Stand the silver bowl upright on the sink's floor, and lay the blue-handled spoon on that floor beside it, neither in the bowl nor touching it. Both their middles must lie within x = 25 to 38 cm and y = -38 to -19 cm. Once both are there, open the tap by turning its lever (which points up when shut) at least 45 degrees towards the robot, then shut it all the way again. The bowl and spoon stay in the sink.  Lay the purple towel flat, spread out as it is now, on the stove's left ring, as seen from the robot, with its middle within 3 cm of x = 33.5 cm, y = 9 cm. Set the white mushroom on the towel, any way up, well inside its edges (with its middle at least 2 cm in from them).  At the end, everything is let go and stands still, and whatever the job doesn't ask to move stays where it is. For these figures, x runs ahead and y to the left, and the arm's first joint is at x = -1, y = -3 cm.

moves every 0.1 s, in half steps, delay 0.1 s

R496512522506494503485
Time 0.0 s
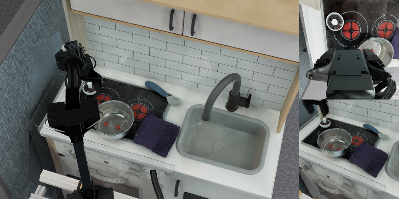C555 R460762445512599502405511529051

R493524541509486506485
R494530552511484506491
R497534546509486508500
R496530538507488507500
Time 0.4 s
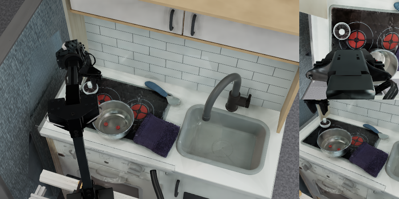C555 R458766453508599510402506520037

R500518524504494503500
R501518518504496503500
R499518518506494503500
R500518514504494503500
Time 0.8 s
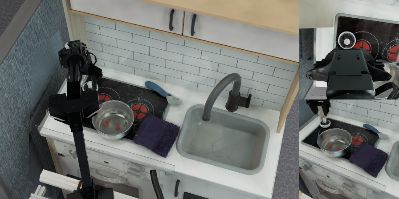C555 R458769457506599513402504517037

R502514512502496502500
R502510512504496503500
R502512512
R500512512502496502500
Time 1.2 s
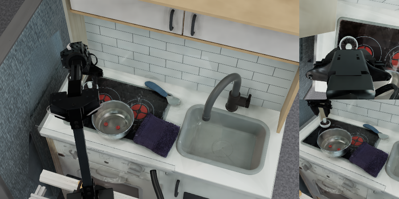C555 R457772459504599515401502514037

R500512510
R501508506
R501504504
hold
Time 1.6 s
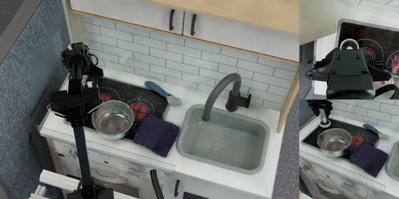C555 R457774461503599516401501513037

hold
hold
R502512498
R501524496
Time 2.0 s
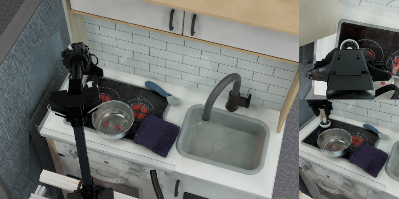C555 R457774461503599517401501513037

R501534494
R504540488
R501532492
R503522494
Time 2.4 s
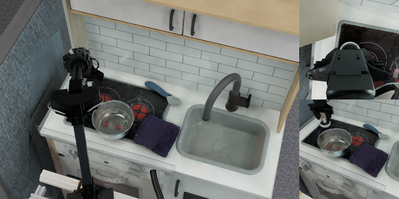C555 R457779461502598518401500512037

R503512496500500502464
R503508496500500502464
R501504494498500500478
R501504494498500500488
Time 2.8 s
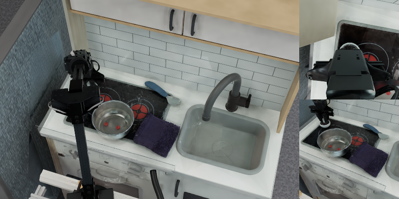C555 R457780462502598518401499512013

R503504494498500500488
R503504494498500500488
R499488496
R495470495
R492462489
R490460484
R489470490
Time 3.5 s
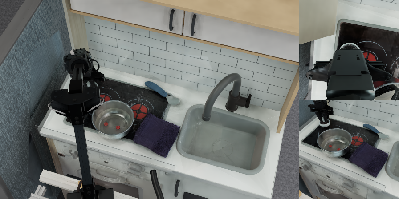C555 R457778461502598518401500513013

R493484495
R497494495
R496494497
R496494497
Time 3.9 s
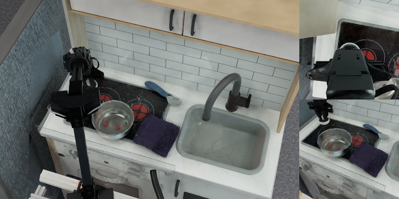C555 R458775460502598518401499513013

R498494500
R498496500
hold
hold
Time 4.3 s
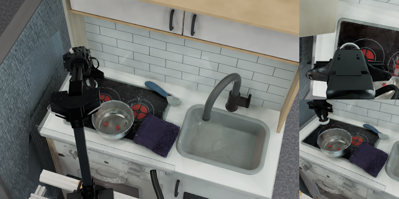C555 R458775460502598518401499513013

hold
R493498483
R485496465
R478496450
R472494445
R471494445
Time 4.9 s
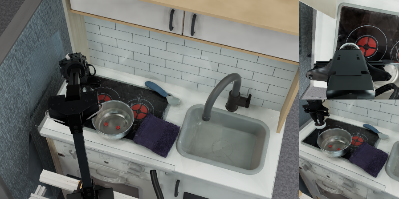C555 R454775450501599514401499514013

R472496447
R479496468
R482502475
R484510473
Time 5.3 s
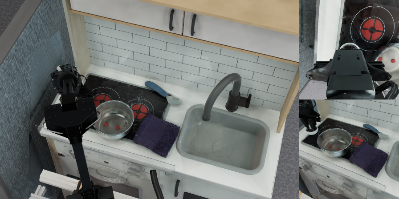C555 R451775442501599515401499514013

R485510469
R487506480
R490510488
R493514493
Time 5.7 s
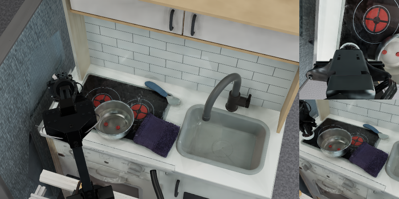C555 R449777437501599515401499514013

R495516493
R497516495
R497516495
R497518493
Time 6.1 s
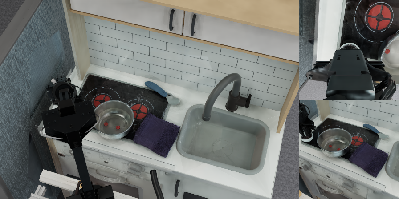C555 R448778436501599517401499513013

R499514496
R498508500500500500522
R498504502500500500522
R498504502500500500517
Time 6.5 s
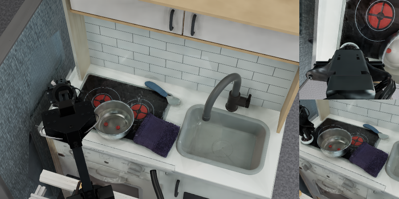C555 R448779435501599517401499513024

R500504502
R500504500
hold
hold
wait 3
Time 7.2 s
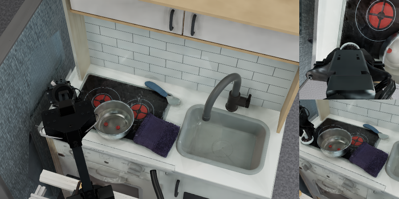C555 R448780435501599516401499513034

hold
R499474504
R501450508
R521440520506494499512
R540438527512488500512
R561458526514486500507
R577472527514488500500
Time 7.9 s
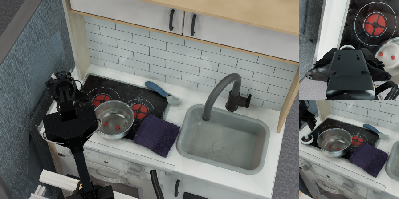C555 R450772438501598520400501503045

R581484525514490502500
R581490527516490503500
R583496526516490503500
R586500522514488502500
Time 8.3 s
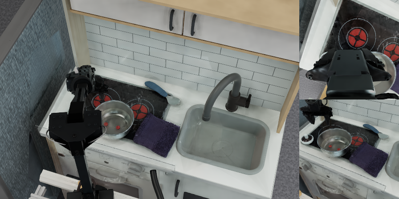C555 R463769444497596529401500489045

R586504520512490504500
R586504522512492504500
R586510522512490504500
R585508524513490504500
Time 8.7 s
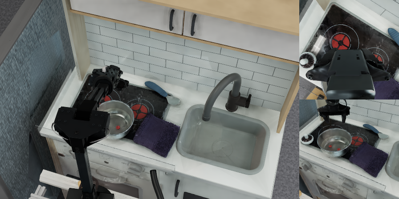C555 R475769448489592537404499474045

R586508522512490504500
R586508520512490504500
R584512520511488506500
R583514515509488508500
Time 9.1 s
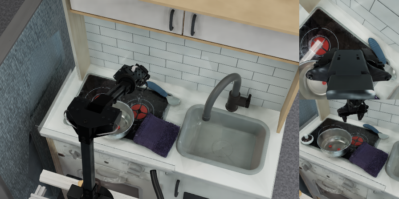C555 R491770454482587546408502460045

R556510507505496507500
R550510506505496507500
R543508511507488505500
R547508512507492505500
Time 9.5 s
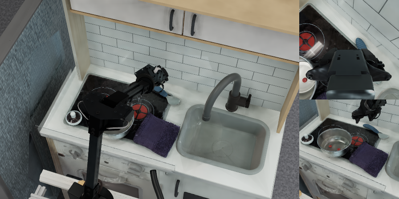C555 R499772457477585548411502454045

R534508503503496505500
R526510504501498504500
R519510507503496505500
R519512505504496503500
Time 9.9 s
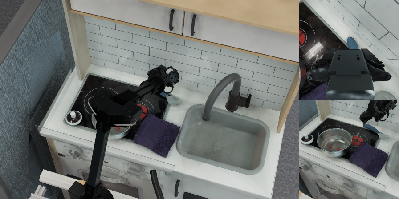C555 R504774459474583549413501451045

R517510505504496503500
R515508505
R513506504503496505500
R514508502503496505500
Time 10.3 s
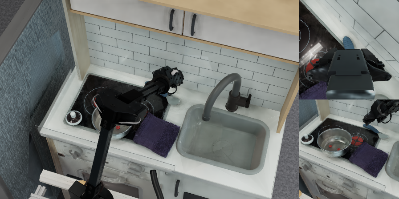C555 R506776460472582549414501449045

R514506502
R510502500
R506496499
R504496499
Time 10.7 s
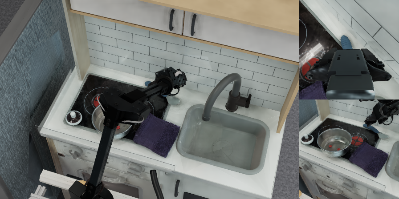C555 R508777460471582549414501448045

R502496498
R504496499
R504496501
hold
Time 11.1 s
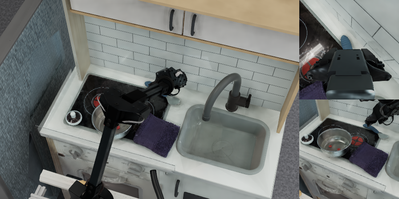C555 R508777460470582550415501448045

hold
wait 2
R495518505
R488536510
R486542514
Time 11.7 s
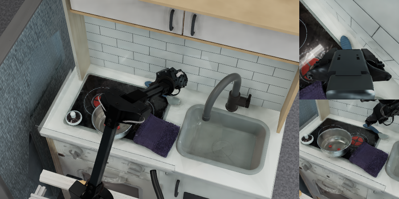C555 R508778461469581550415500448045

R484540514
R486530512
R486520510
R491510507500498498460
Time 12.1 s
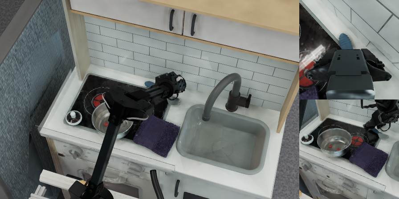C555 R507785462468581549414498449045

R495504505500498498460
R495504503500500498469
R495504503500500498480
R498504502498500498480
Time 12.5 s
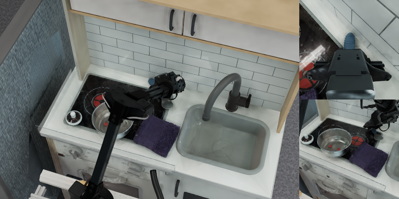C555 R507785462468581550414498448021

R498504502498500498480
R499484496
R506464489
R506452477
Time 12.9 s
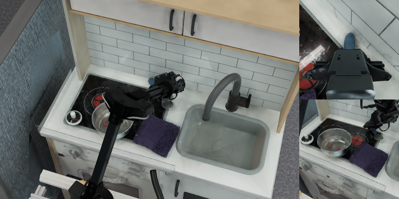C555 R507784462469581549415499448021

R510446465
R506460473
R508478487
R507492493
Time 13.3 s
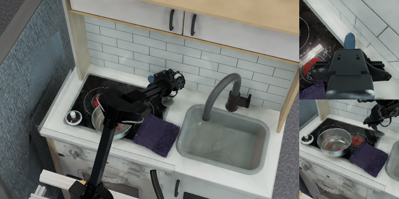C555 R507778460470581550415501447021

R503494494
R501496492
R501496492
R503494496
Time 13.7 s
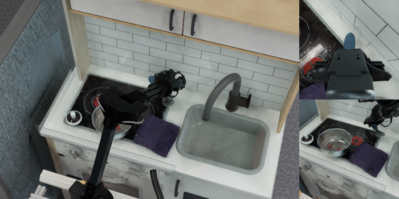C555 R507778459469581550415501447021

R500496498
hold
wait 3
R505492481500506500490
R508486461502512500490
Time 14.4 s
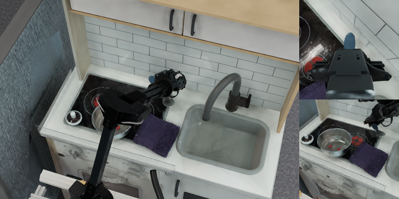C555 R506777457469581549415499448021

R517486444502518498490
R523490435503522496490
R527494431505524497490
R530498428505526497490
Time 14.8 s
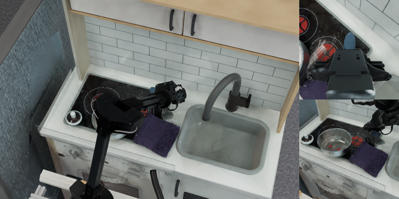C555 R508776444473581552409497458021

R534502429503526494490
R536502429501528494490
R544502430501528496490
R549504433501526496490
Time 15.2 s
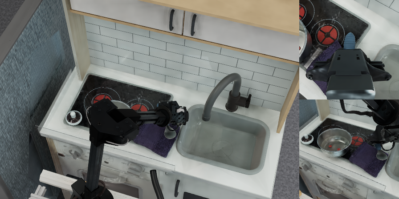C555 R513777431482581555404498472021

R539502458501518496490
R546504467500518498490
R560508465500518498490
R549508473500514498490
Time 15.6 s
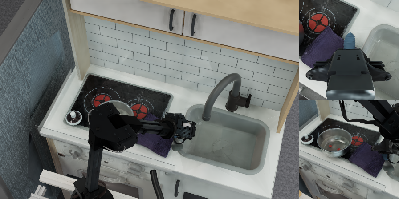C555 R521778423489582557401499484021

R558508479500514498490
R570512483498512500490
R557510489498510500490
R556512491498510502490
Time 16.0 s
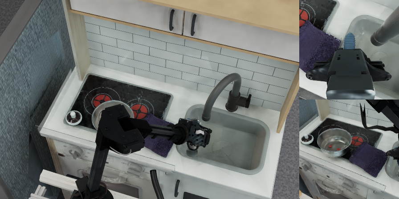C555 R531778421496582558400501491021

R567512497500510502490
R555510499500508502490
R552510502499508504490
R563508512499508504490
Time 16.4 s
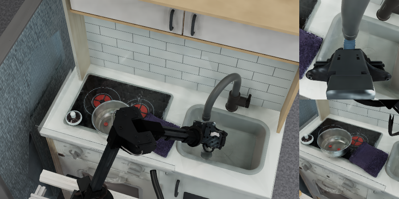C555 R541779420498582558400500497021

R551506510500506500490
R544520517502510502490
R551528533502516502490
R546526532502514500490
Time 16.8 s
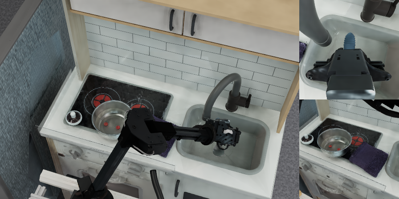C555 R551780423501581558400498504021

R506546527502514500490
R484562524502520498490
R472564524500516498490
R464560521498510498490
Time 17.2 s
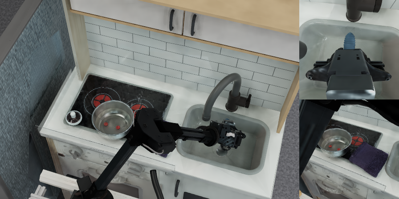C555 R554789427510579560402498520021

R465550515500510498490
R470542509500510500490
R476536508498506500490
R481530507498504498490
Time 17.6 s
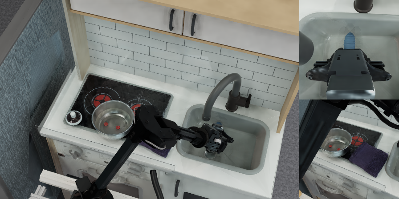C555 R550795428515578561403498526021

R483528505
R485526504
R487526504496502501490
R487524504
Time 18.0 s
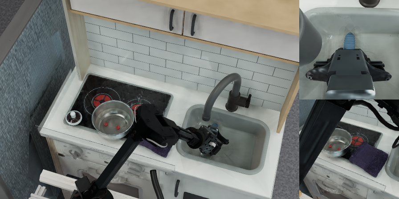C555 R547798429517577561404499528021

R487524504
R489522502498502498490
R492518501496502499515
R492512501496500501515
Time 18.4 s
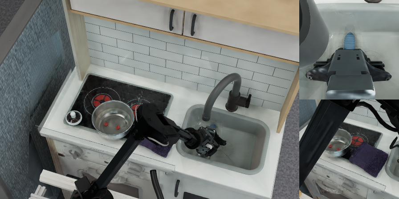C555 R546800430518577561404499530022

R498508502498498500513
R498508502
R496508499
R498508500
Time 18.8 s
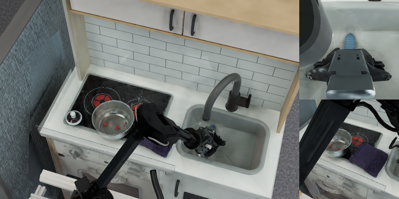C555 R546801430518577561405499530035

R498508502
R500504502
hold
hold
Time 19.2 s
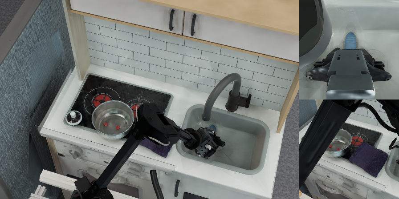C555 R546802430518577561404499530035

hold
R498484486
R498464473
R496444461498502500500
R495432455498502498500
R489426458496498497495
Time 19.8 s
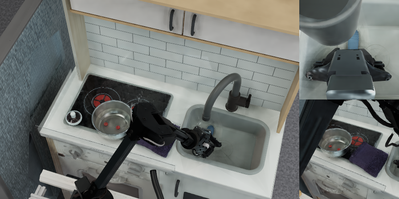C555 R542796425515581557403499526035

R476432462494498499495
R464436474492496499500
R452438482492494501500
R444442493490490498500
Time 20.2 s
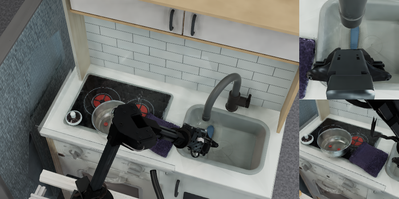C555 R536786418515585550404501526031

R439446498488492498500
R434452508488490498500
R429456511490486498500
R425462510488486500500
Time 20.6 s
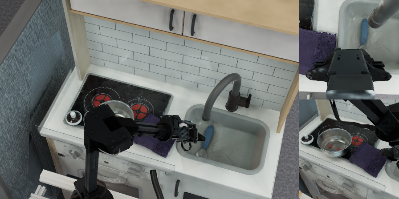C555 R527779417513589543403503523031

R428466509488488500500
R425470512488488498500
R425472512488488498500
R423474514488486500500
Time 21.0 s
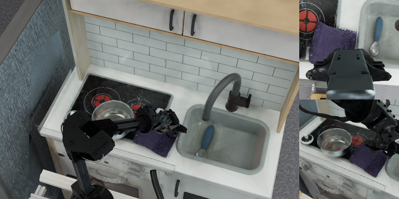C555 R512774419512593534402506518031

R421476513486488500500
R421480513486488498500
R421480513486486498500
R420482515486486500500
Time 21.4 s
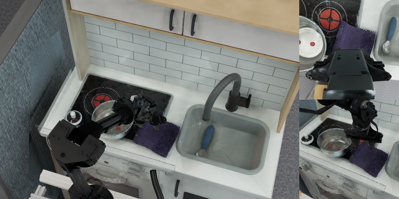C555 R498770422510596525401507513031

R422482518486486498500
R424484518487486496500
R424484520486486498500
R422488516486486498500
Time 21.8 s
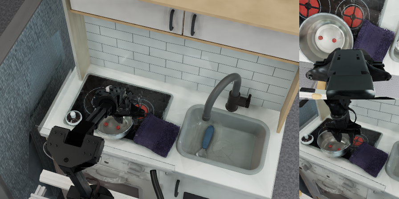C555 R484768424510598516401509507031

R425492514487488496500
R448498508490490498500
R454500507490490498500
R459498505488496496500
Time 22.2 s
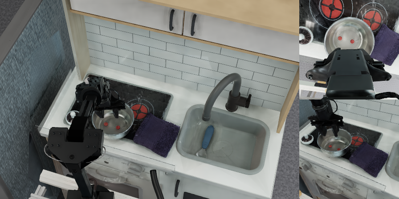C555 R474767427510599511401510502031

R458498507488494496500
R471500503492494497500
R480504501494496497500
R482506501494498499500
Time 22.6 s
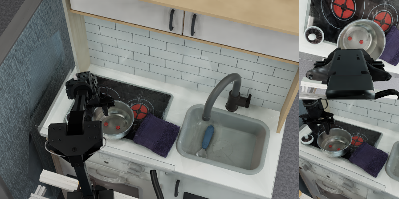C555 R467768428511599507401511498031

R484506501494500499500
R488506500494500497500
R488506498494500497500
R490506500494500497500
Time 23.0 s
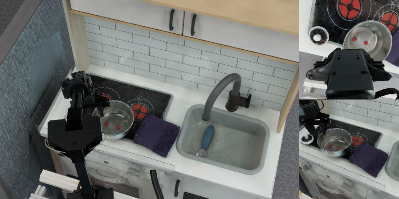C555 R464770429512599504401512497031

R490506500494498499500
R494502501
hold
hold
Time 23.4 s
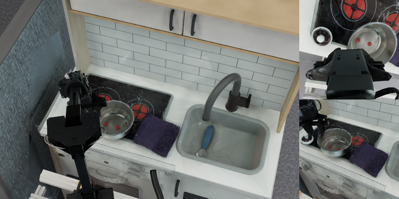C555 R462771429512599503401512495031

R503496496
R502496498
hold
hold
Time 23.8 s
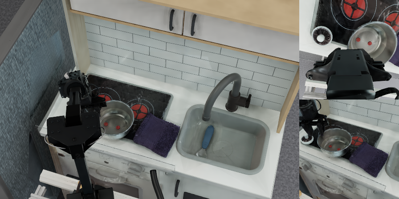C555 R462771429512599502401512495031

hold
hold
R502518498
R502532498
R507542495
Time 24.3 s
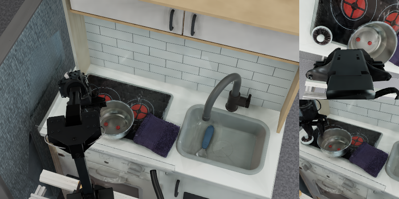C555 R462772429512599501401512495031

R509544493
R509534493
R509524495
R507514497500502498470
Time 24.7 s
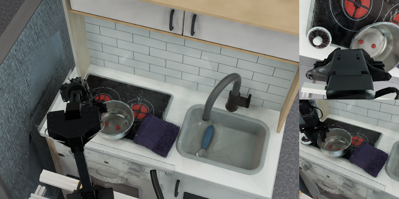C555 R462778429512599501401512494031

R503508496500500498470
R503506496500500500484
R502506498500500500495
R503506496500500500495
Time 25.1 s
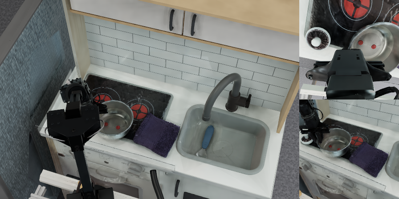C555 R463778429513599501401513495007

R502506498500500500495
R500486502
R497468506
R500454502
R502448498
R502460500
R499478504
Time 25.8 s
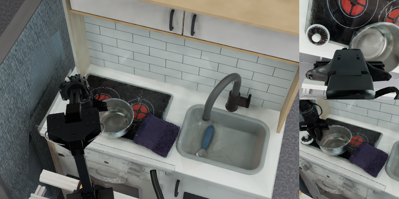C555 R463773428514599500401514495007

R499488506
R499488504
R499490504
R500490502
R500492502
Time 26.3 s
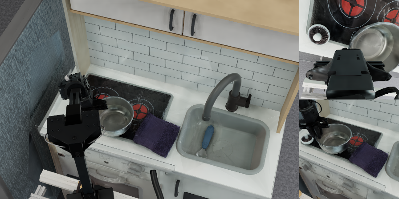C555 R463772428514599500401514495007

R500494502
hold
hold
hold
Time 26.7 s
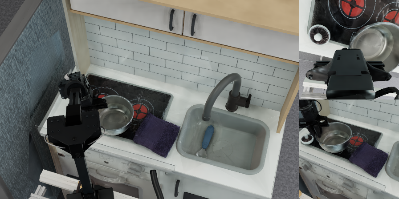C555 R463772428514599501401514495007

R518492489
R534482479502498500495
R554488466500498500495
R566496458
R570500457500502500495
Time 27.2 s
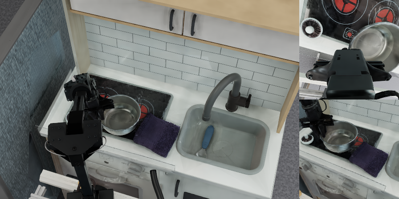C555 R471769423514599501402514490007

R571498463502502500495
R571500463502502500495
R573500463502502500495
R573502463
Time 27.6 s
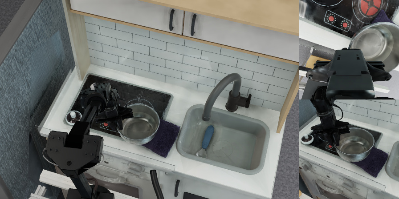C555 R484768416514599500402514485007

R573504463502504500495
R573504463502502498495
R573506461
R575506464502504500495
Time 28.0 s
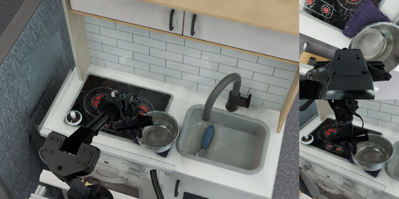C555 R495768411514599501403514482007

R575508464502504500495
R578508466502504500495
R576508468500502500495
R581508473500502500495
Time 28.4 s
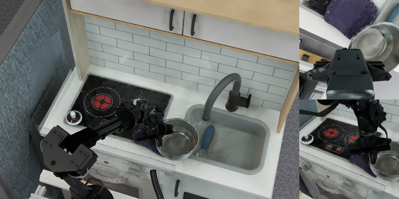C555 R510768404514599502404514477007

R579510472500502500495
R581512477502500500495
R580514479502498500495
R579518487500496500495
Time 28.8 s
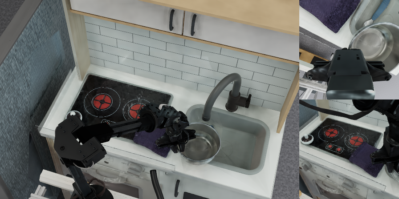C555 R524769401513599504405514472007

R578522494500494502495
R573526510500490502495
R568530517500490502495
R558540528498488502495
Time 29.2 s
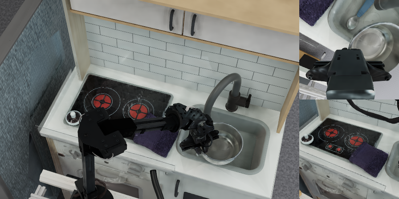C555 R538771403513599506408514464007

R553544535498488502495
R546552540498488502495
R542558541498490502495
R532566538498490502495
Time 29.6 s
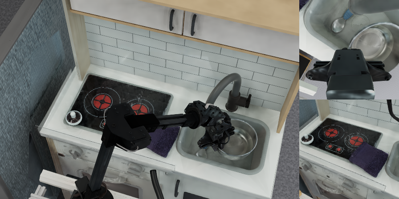C555 R549778409513599505410514459007

R523568530498492502495
R510552524
R505546517
R504542513
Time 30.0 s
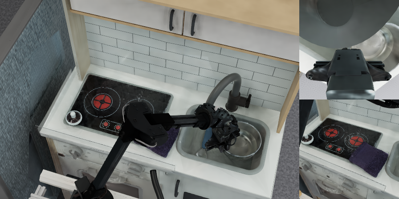C555 R552787412511599504411512456007

R504536511
R501530508
R501528508
R499524506
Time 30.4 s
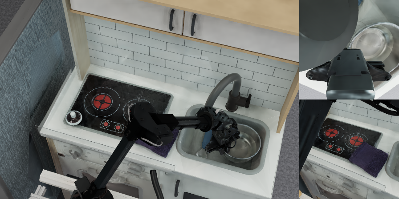C555 R553792413511599505411512456007

R499522506
R499522506
R499524506
R499522506
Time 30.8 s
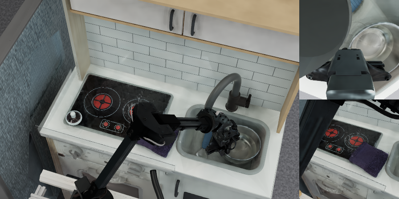C555 R554795414512599505411512456007

R497516504500498500526
R497514504500498500526
R497512504500498500518
R497510504
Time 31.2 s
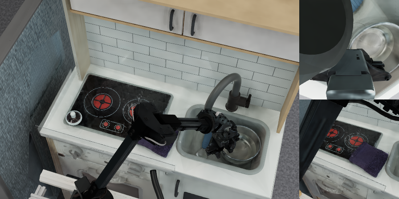C555 R554796414512599505412513455029

R497510504
R498510502
R498508502
R498506502
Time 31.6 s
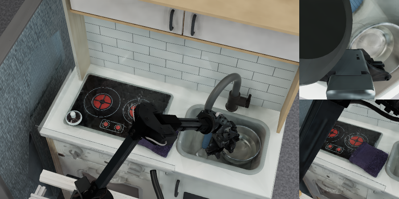C555 R554797414512599505412513455030

hold
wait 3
R500480500
R504458501
R508440499
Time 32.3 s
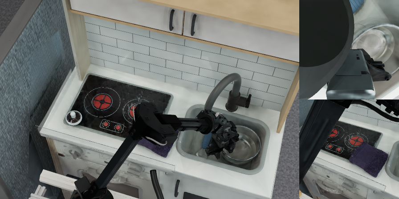C555 R554797414512599505412513455030

R512428502502502500500
R520428511511512506500
R528436517518520511500
R529450519520524513500
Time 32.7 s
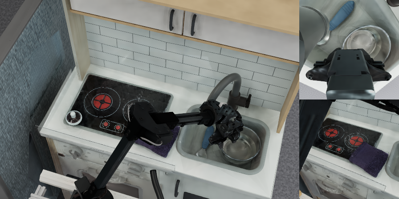C555 R555785418509599510410512458030

R532460517522528514500
R533468520524528514500
R531474521524530514500
R530476525524530514500
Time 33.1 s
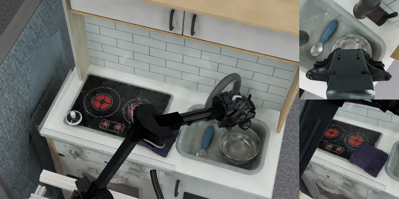C555 R561775426504596529403511477030

R530474529524528512500
R529472531525526510500
R527474531525526510500
R529476535527526508500
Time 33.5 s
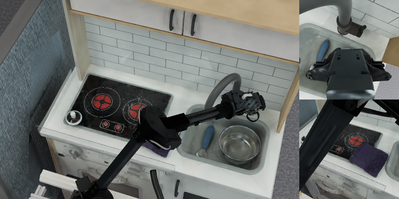C555 R567769434505589546400507497030

R526482537527526508500
R519490521515516505500
R513504520508512501500
R512508528510512502500
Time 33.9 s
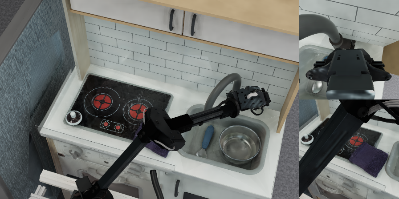C555 R570766439506583556400502508030

R509510530510510502500
R509510518506506501500
R501510516
R500512514
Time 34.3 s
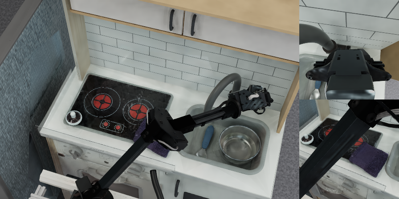C555 R572768442509580560401501514030

R500512512
R500510512
R500510510
R500512510
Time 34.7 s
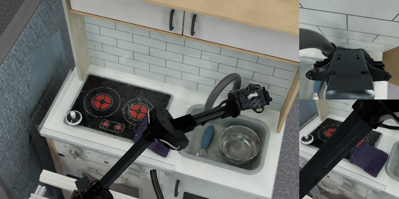C555 R572770444509580560401501514030

R501510508
R499506508
hold
hold
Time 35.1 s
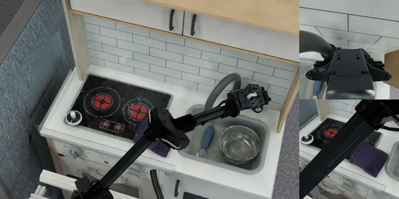C555 R572772446509580560401501514030

hold
R504498499
hold
hold
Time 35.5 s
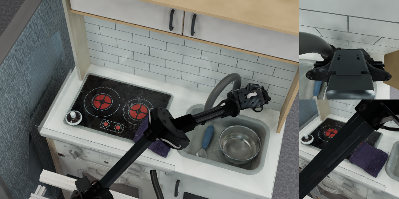C555 R572772446509580560401501514030

hold
hold
R500500498500500500470
R500498500500500500470
R500500500500500502484
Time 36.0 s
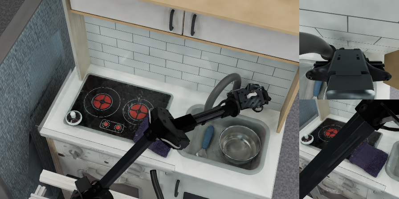C555 R572772446509580560401501514012

R498500500500500502494
R500498500500500500494
R500498500500500500494
R499498494515500494494
R501496484532500491494
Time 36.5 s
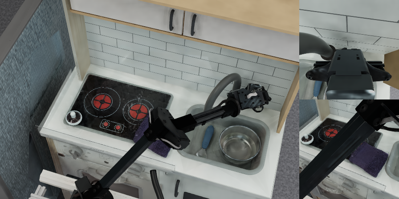C555 R572772446509578562401500515008

R504494474538504488494
R507492471538504488494
R504496472538504490494
R502504476538504490494
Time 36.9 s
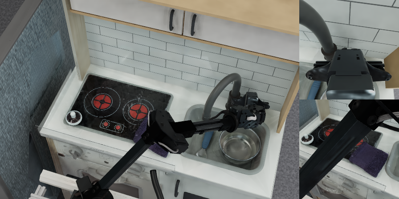C555 R572771444514557581401504514008

R499510480538504492494
R499514480538502492494
R501512482536502490494
R501512482536502490494
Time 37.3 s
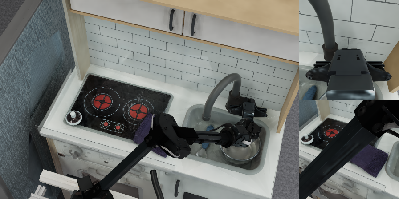C555 R571772442519529594402509517008

R498510488523502496494
R498510488523502496494
R500508488534500491494
R500512486538500490494
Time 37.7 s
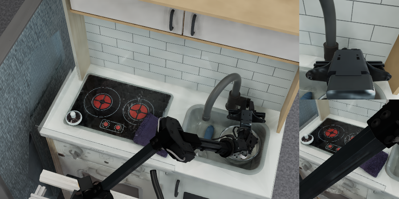C555 R571773440520507598402512519008

R500514486538500490494
R500510490523500494494
R499510492506500501494
R501504494
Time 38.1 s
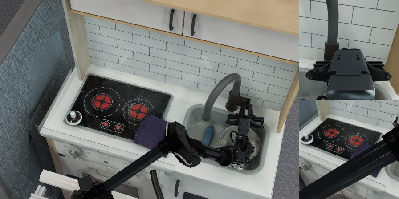C555 R570773439519489598403514521008

R503502494
R503502494
R501502494
R501502496
R503502496
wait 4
R499496504485500504494
R499492508470500509494
R496484513462500512494
R493480519462500512494
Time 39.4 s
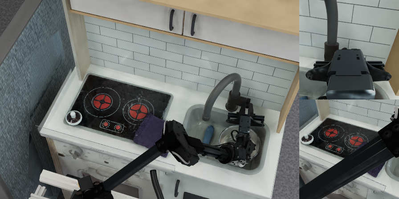C555 R571773440519505598402512518008

R495480519462500512494
R496480522462500510494
R496480524462498510494
R498482522462498510494
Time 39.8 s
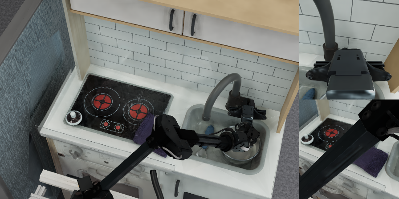C555 R571772442519531593402508517008

R498482522464498508494
R496486524464498508494
R496492522464498510494
R494492523464498508494
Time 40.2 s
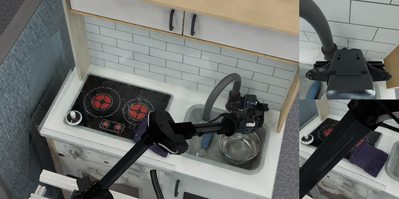C555 R572771444515558580401504515008

R496494524464498508494
R496498524464496508494
R496500524464496508494
R496502524464496508494
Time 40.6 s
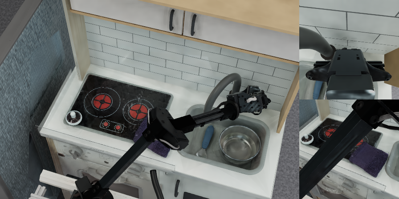C555 R572772446509580559401499516008

R496500522479496505494
R496500522491500503494
R495500517498502502522
R498498514502502500521
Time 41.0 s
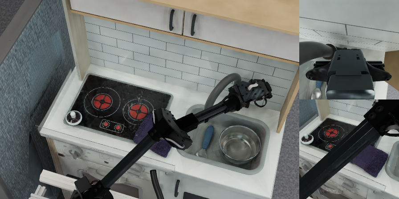C555 R572772446505587549401497514010

R498498512503498496515
R498494512
R498492510
R497494508
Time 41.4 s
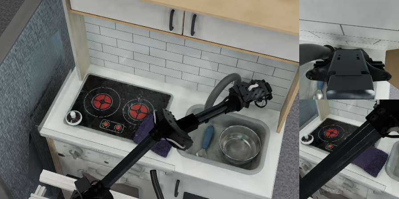C555 R573773446505587549401496517027

R497496506
R497498504
R497498504
hold
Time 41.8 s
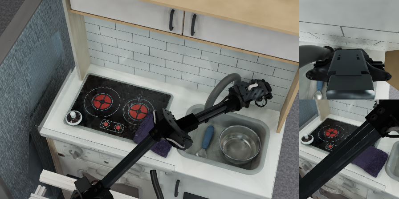C555 R573773447506587549401497517027

R497500504
hold
R498486486
R501466470
R499458453498502500515
R499456441496502499515
R489470431492504501509
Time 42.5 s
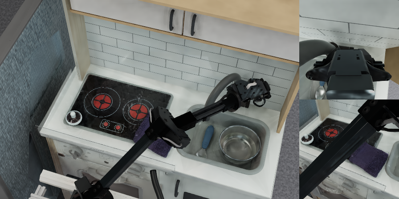C555 R571768442506588548401498516041

R481480430490504500500
R473488427488504502500
R473490427488506500500
R469490430488506500500
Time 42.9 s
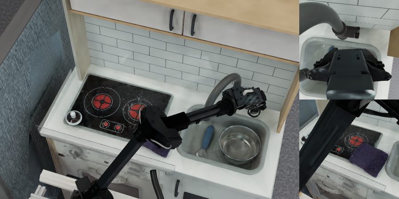C555 R564768430502592540402495517042

R464492433486506500500
R455494442486506500500
R449496449488508500500
R444496458488508500500
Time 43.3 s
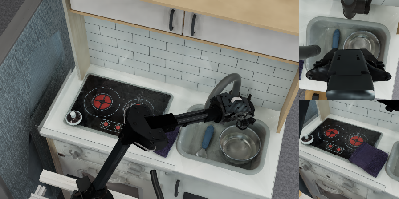C555 R556769421502595532402496519042

R439496466488510500500
R434496481490510500500
R431498487490510500500
R427498500490506500500
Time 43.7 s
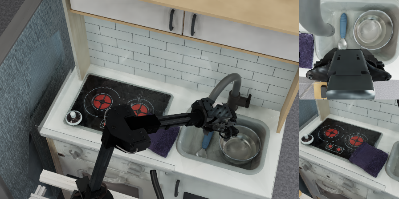C555 R545770413503597523404496528042

R426500506490506500500
R429500513492506501500
R428500519492504501500
R430502521492504501500
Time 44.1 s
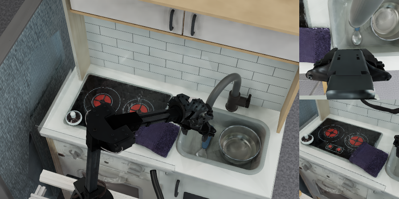C555 R531771414502599515407497535042

R429504525492504501500
R431504527492504501500
R430506529491504503500
R430508529493504503500
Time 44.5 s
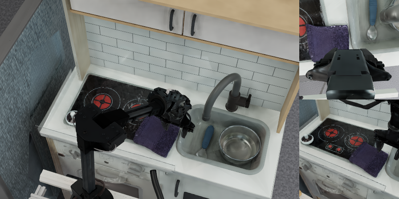C555 R517772419502600508410498543042

R429510527491504503500
R453506517494500501500
R459508518496498501500
R461510516493502503500
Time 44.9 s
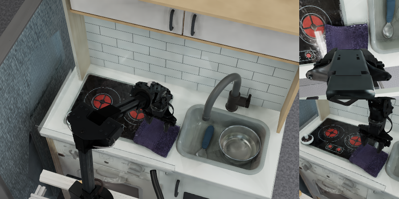C555 R507774423501600505411499546042

R459512514493502503500
R472508510
R481510507496500501500
R483516503494502501500
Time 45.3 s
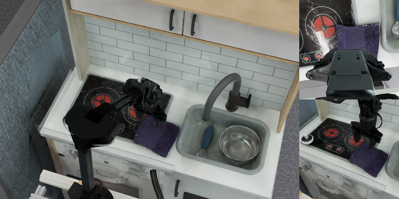C555 R502774426501600505412498547042

R486518502494502501500
R486516502
R488514502498502502500
R489516502
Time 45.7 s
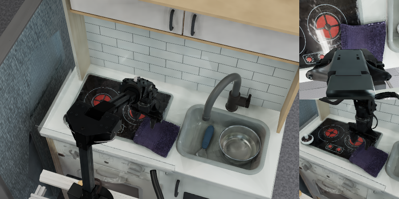C555 R499776427500600502412499548042

R489514502496502501500
R490514500
R494508499
R500504500
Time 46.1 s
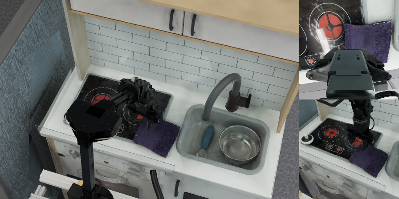C555 R497778428499600501413499549042

R500504498
R500504498
R502504498
R502504498
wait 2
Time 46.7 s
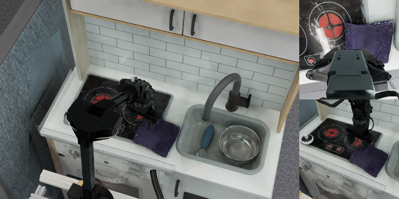C555 R497779428499600500413499549042

hold
R502512500
R502522502
R500530498
R499532496
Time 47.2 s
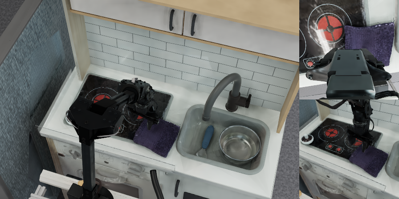C555 R498781428500600501413499549042

R499524496
R499518496
R499510496500500502460
R498506498500500502460
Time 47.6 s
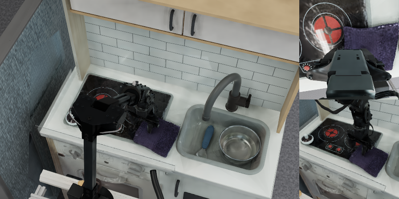C555 R498785429500600502413499549028

R498504498498500502473
R497506493498500502492
R499506494498500502492
R499506494498500502492
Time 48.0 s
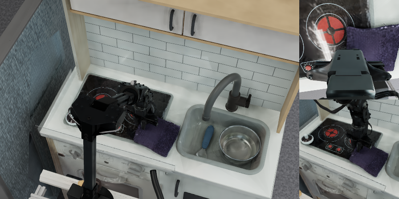C555 R497785429500600502412499547009

R500488498
R500470502
R493460507
R484450510
R490460513
R498474512507500497492
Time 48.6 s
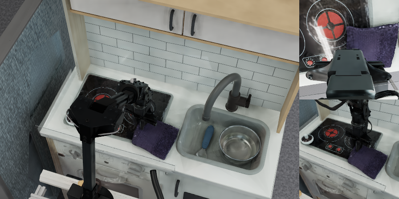C555 R496781428499600499413500549009

R498484510
R496486510
R496486510
R499486508
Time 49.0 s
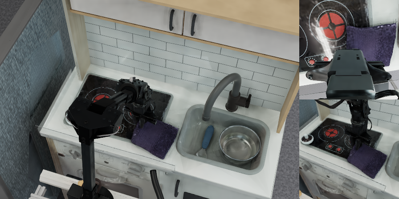C555 R496780428499600499413499549009

R499490506
R499494504
hold
hold
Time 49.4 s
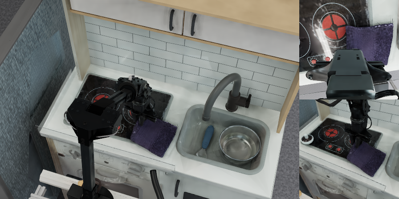C555 R496779429499600500413499549009

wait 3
R484500512500498500492
R470500525500494500492
R454502535500488500492
R445506540498486502492
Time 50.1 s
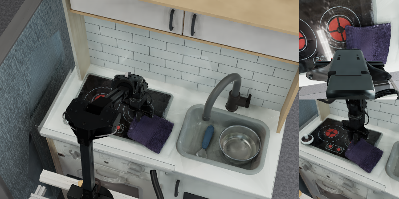C555 R492777434500600503412499547009

R441506541498486502492
R441506541496486499492
R441504541496486499492
R438506543498486502492
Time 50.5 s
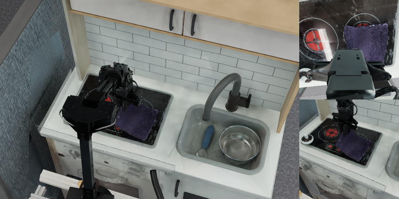C555 R483776441499600503409498542009

R439510539498486500492
R439510539498486500492
R437516536496488499492
R438518534496488499492
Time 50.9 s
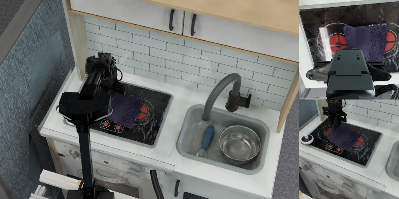C555 R472776449499600503407498536009

R459518518496490499492
R466520513496494499492
R468522513498496500492
R466522513
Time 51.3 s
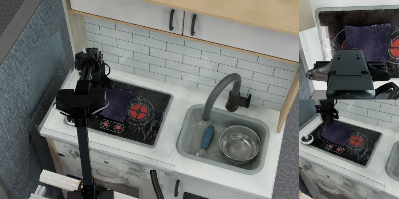C555 R463778455498600502405498532009

R474520508
R481518507
R483518505
R485520506
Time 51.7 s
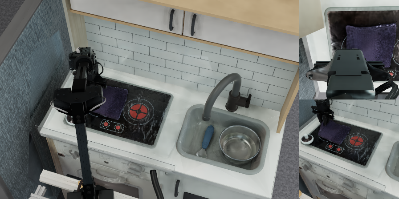C555 R459780456498600502405498531009

R483518503
R485518504
R487516504
R487516504
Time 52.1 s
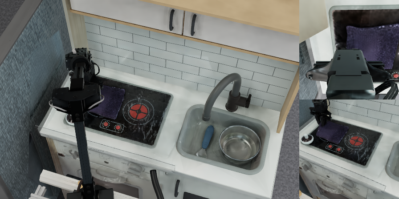C555 R456782456498600501405498531009

R489514502
R496512499498498500526
R498510500498498500526
R500508500498498500520
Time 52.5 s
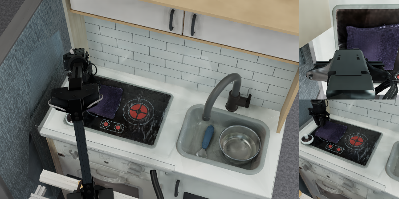C555 R455783457498600500405498531031

R502508500
R502508500
R500506500
hold
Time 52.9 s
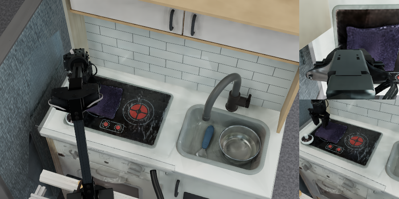C555 R455784457499600500405499531034

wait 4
R500476498
R501454496
R495442479
R490440462
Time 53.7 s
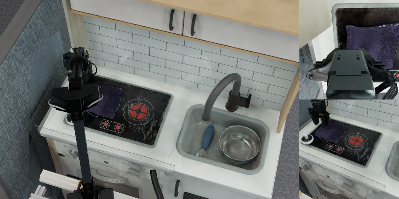C555 R455781456499600499405499531034

R485452445
R480468436
R484480459
R485484465
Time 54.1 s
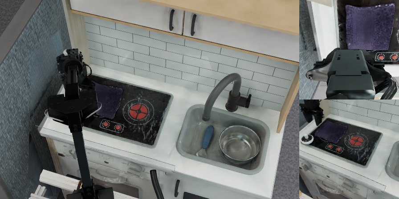C555 R452773447498600499405499530034

R488490460
R489488458
R490488474
R491496480
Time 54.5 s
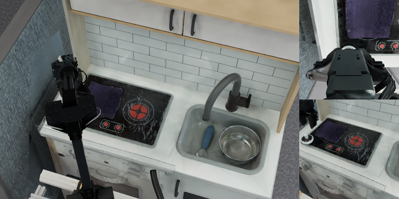C555 R450772440499600497405500530034

R493504481
R495504479
R495502483
R495502483
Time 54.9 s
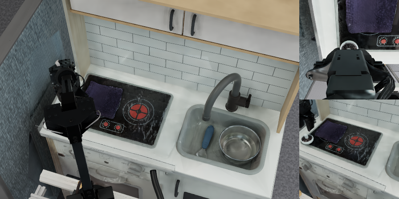C555 R449772436499600498405499530034

R495504483
R497504483
R498502489
R501498494
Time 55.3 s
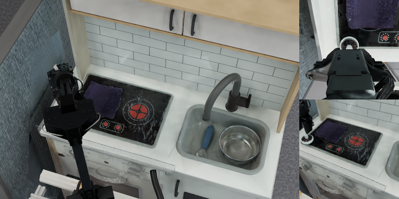C555 R448773434499600498405499530034

R500498498
hold
R501514496
R501530496
R503536494
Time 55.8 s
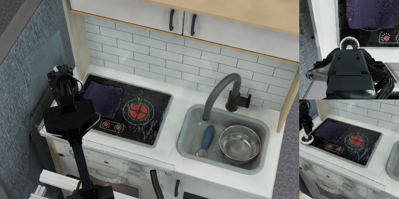C555 R448775434498600500405498530034

R503536494
R501530494
R501522496
R501514496498500498466
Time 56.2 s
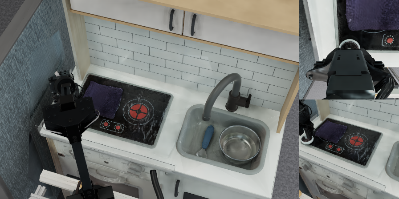C555 R448779434498600501405498530034

R501510494498500498466
R501506496500500500480
R501506496500500500488
R501504496498500500488
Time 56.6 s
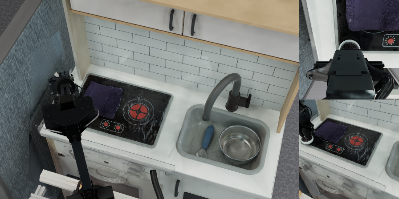C555 R448780434499600501405499530013

R501504496498500500488
R500486500
R497468504
R493456505
R489448508
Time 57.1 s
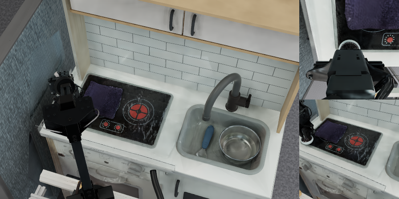C555 R448778434499600498405500530013

R491460509
R495478507
R500490502
R500490502
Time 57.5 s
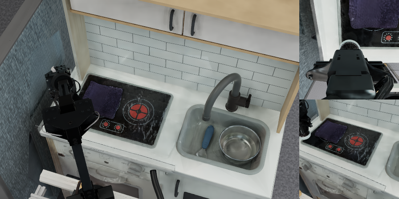C555 R447774434499600499405499530013

R500490502
R499490504
R500492502
R500496500
hold
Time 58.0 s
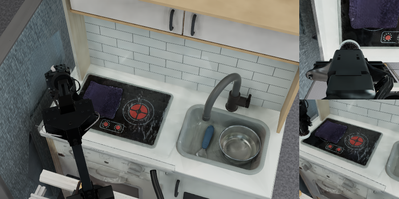C555 R446773434499600500405499530013

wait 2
R518492513
R534486528
R552494541
R565506547
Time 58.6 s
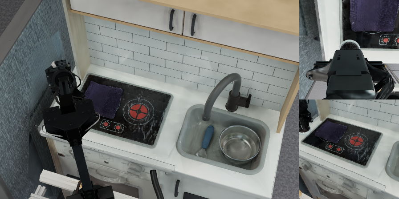C555 R448770438498600502404498528013

R550510528
R548516526496506499490
R547516532
R538516526
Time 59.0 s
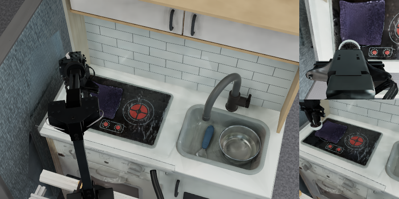C555 R457770446499600503404498529013

R535522520
R533522522
R533522522
R530520515
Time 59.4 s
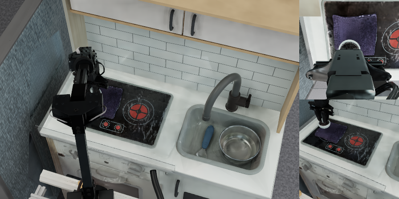C555 R462772450499600503404498530013

R519516509
R513518504
R510522504
R510522504
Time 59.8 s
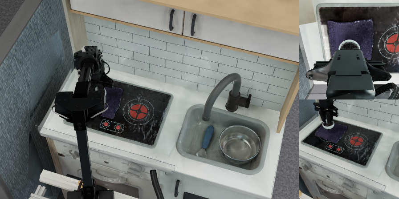C555 R465774451499600501405499530013

R510524504
R510524504
R510522504
R508516503500500500522
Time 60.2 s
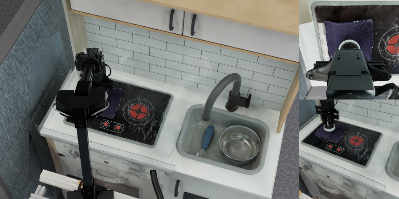C555 R466777451499600499405500530013

R506512503500500500522
R504510503500500502517
R504508503
R506508501
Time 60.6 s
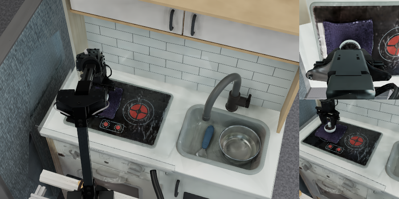C555 R466778452500600499405500530034

R506506503
R504506503
R502504500
hold
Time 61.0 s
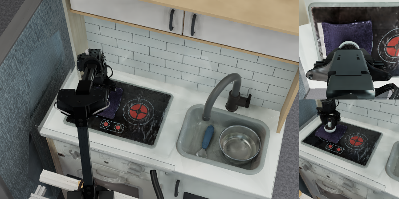C555 R466779452500600499405500530034

hold
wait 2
R498482500
R498460498
R495436491502500500518
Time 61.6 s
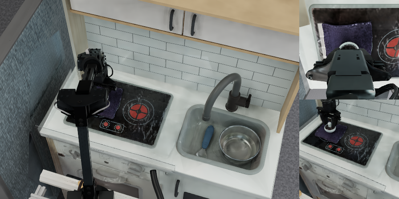C555 R467778452500600499405500530034

R490420484500500500518
R484404471502500498510
R476400458
R483434469
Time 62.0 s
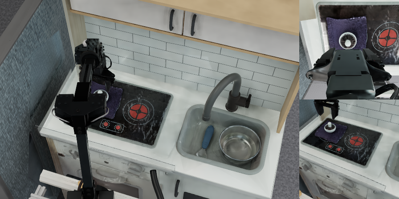C555 R466764449499600499405500530051

R488470486
R493494491
R495500491
R495500491
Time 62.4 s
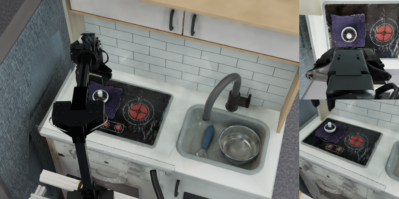C555 R465757447499600503405498530051

R495500493
R497500495
hold
hold
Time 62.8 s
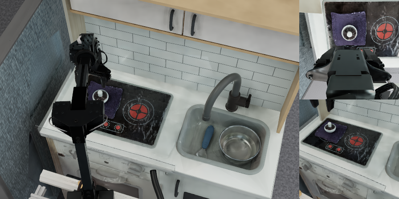C555 R464757447499600502405499530051

hold
hold
hold
hold
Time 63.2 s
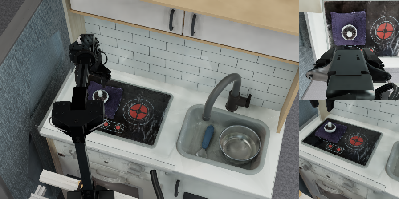C555 R465757446499600501405499530051

hold
hold
hold
hold
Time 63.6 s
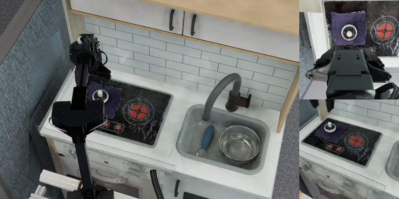C555 R465757446499600501405499530051

hold
hold
hold
hold
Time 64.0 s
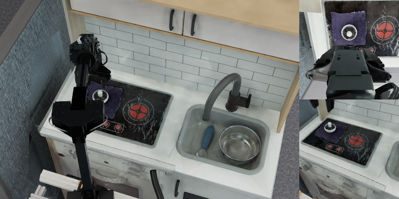C555 R465757446499600501405499530051

done
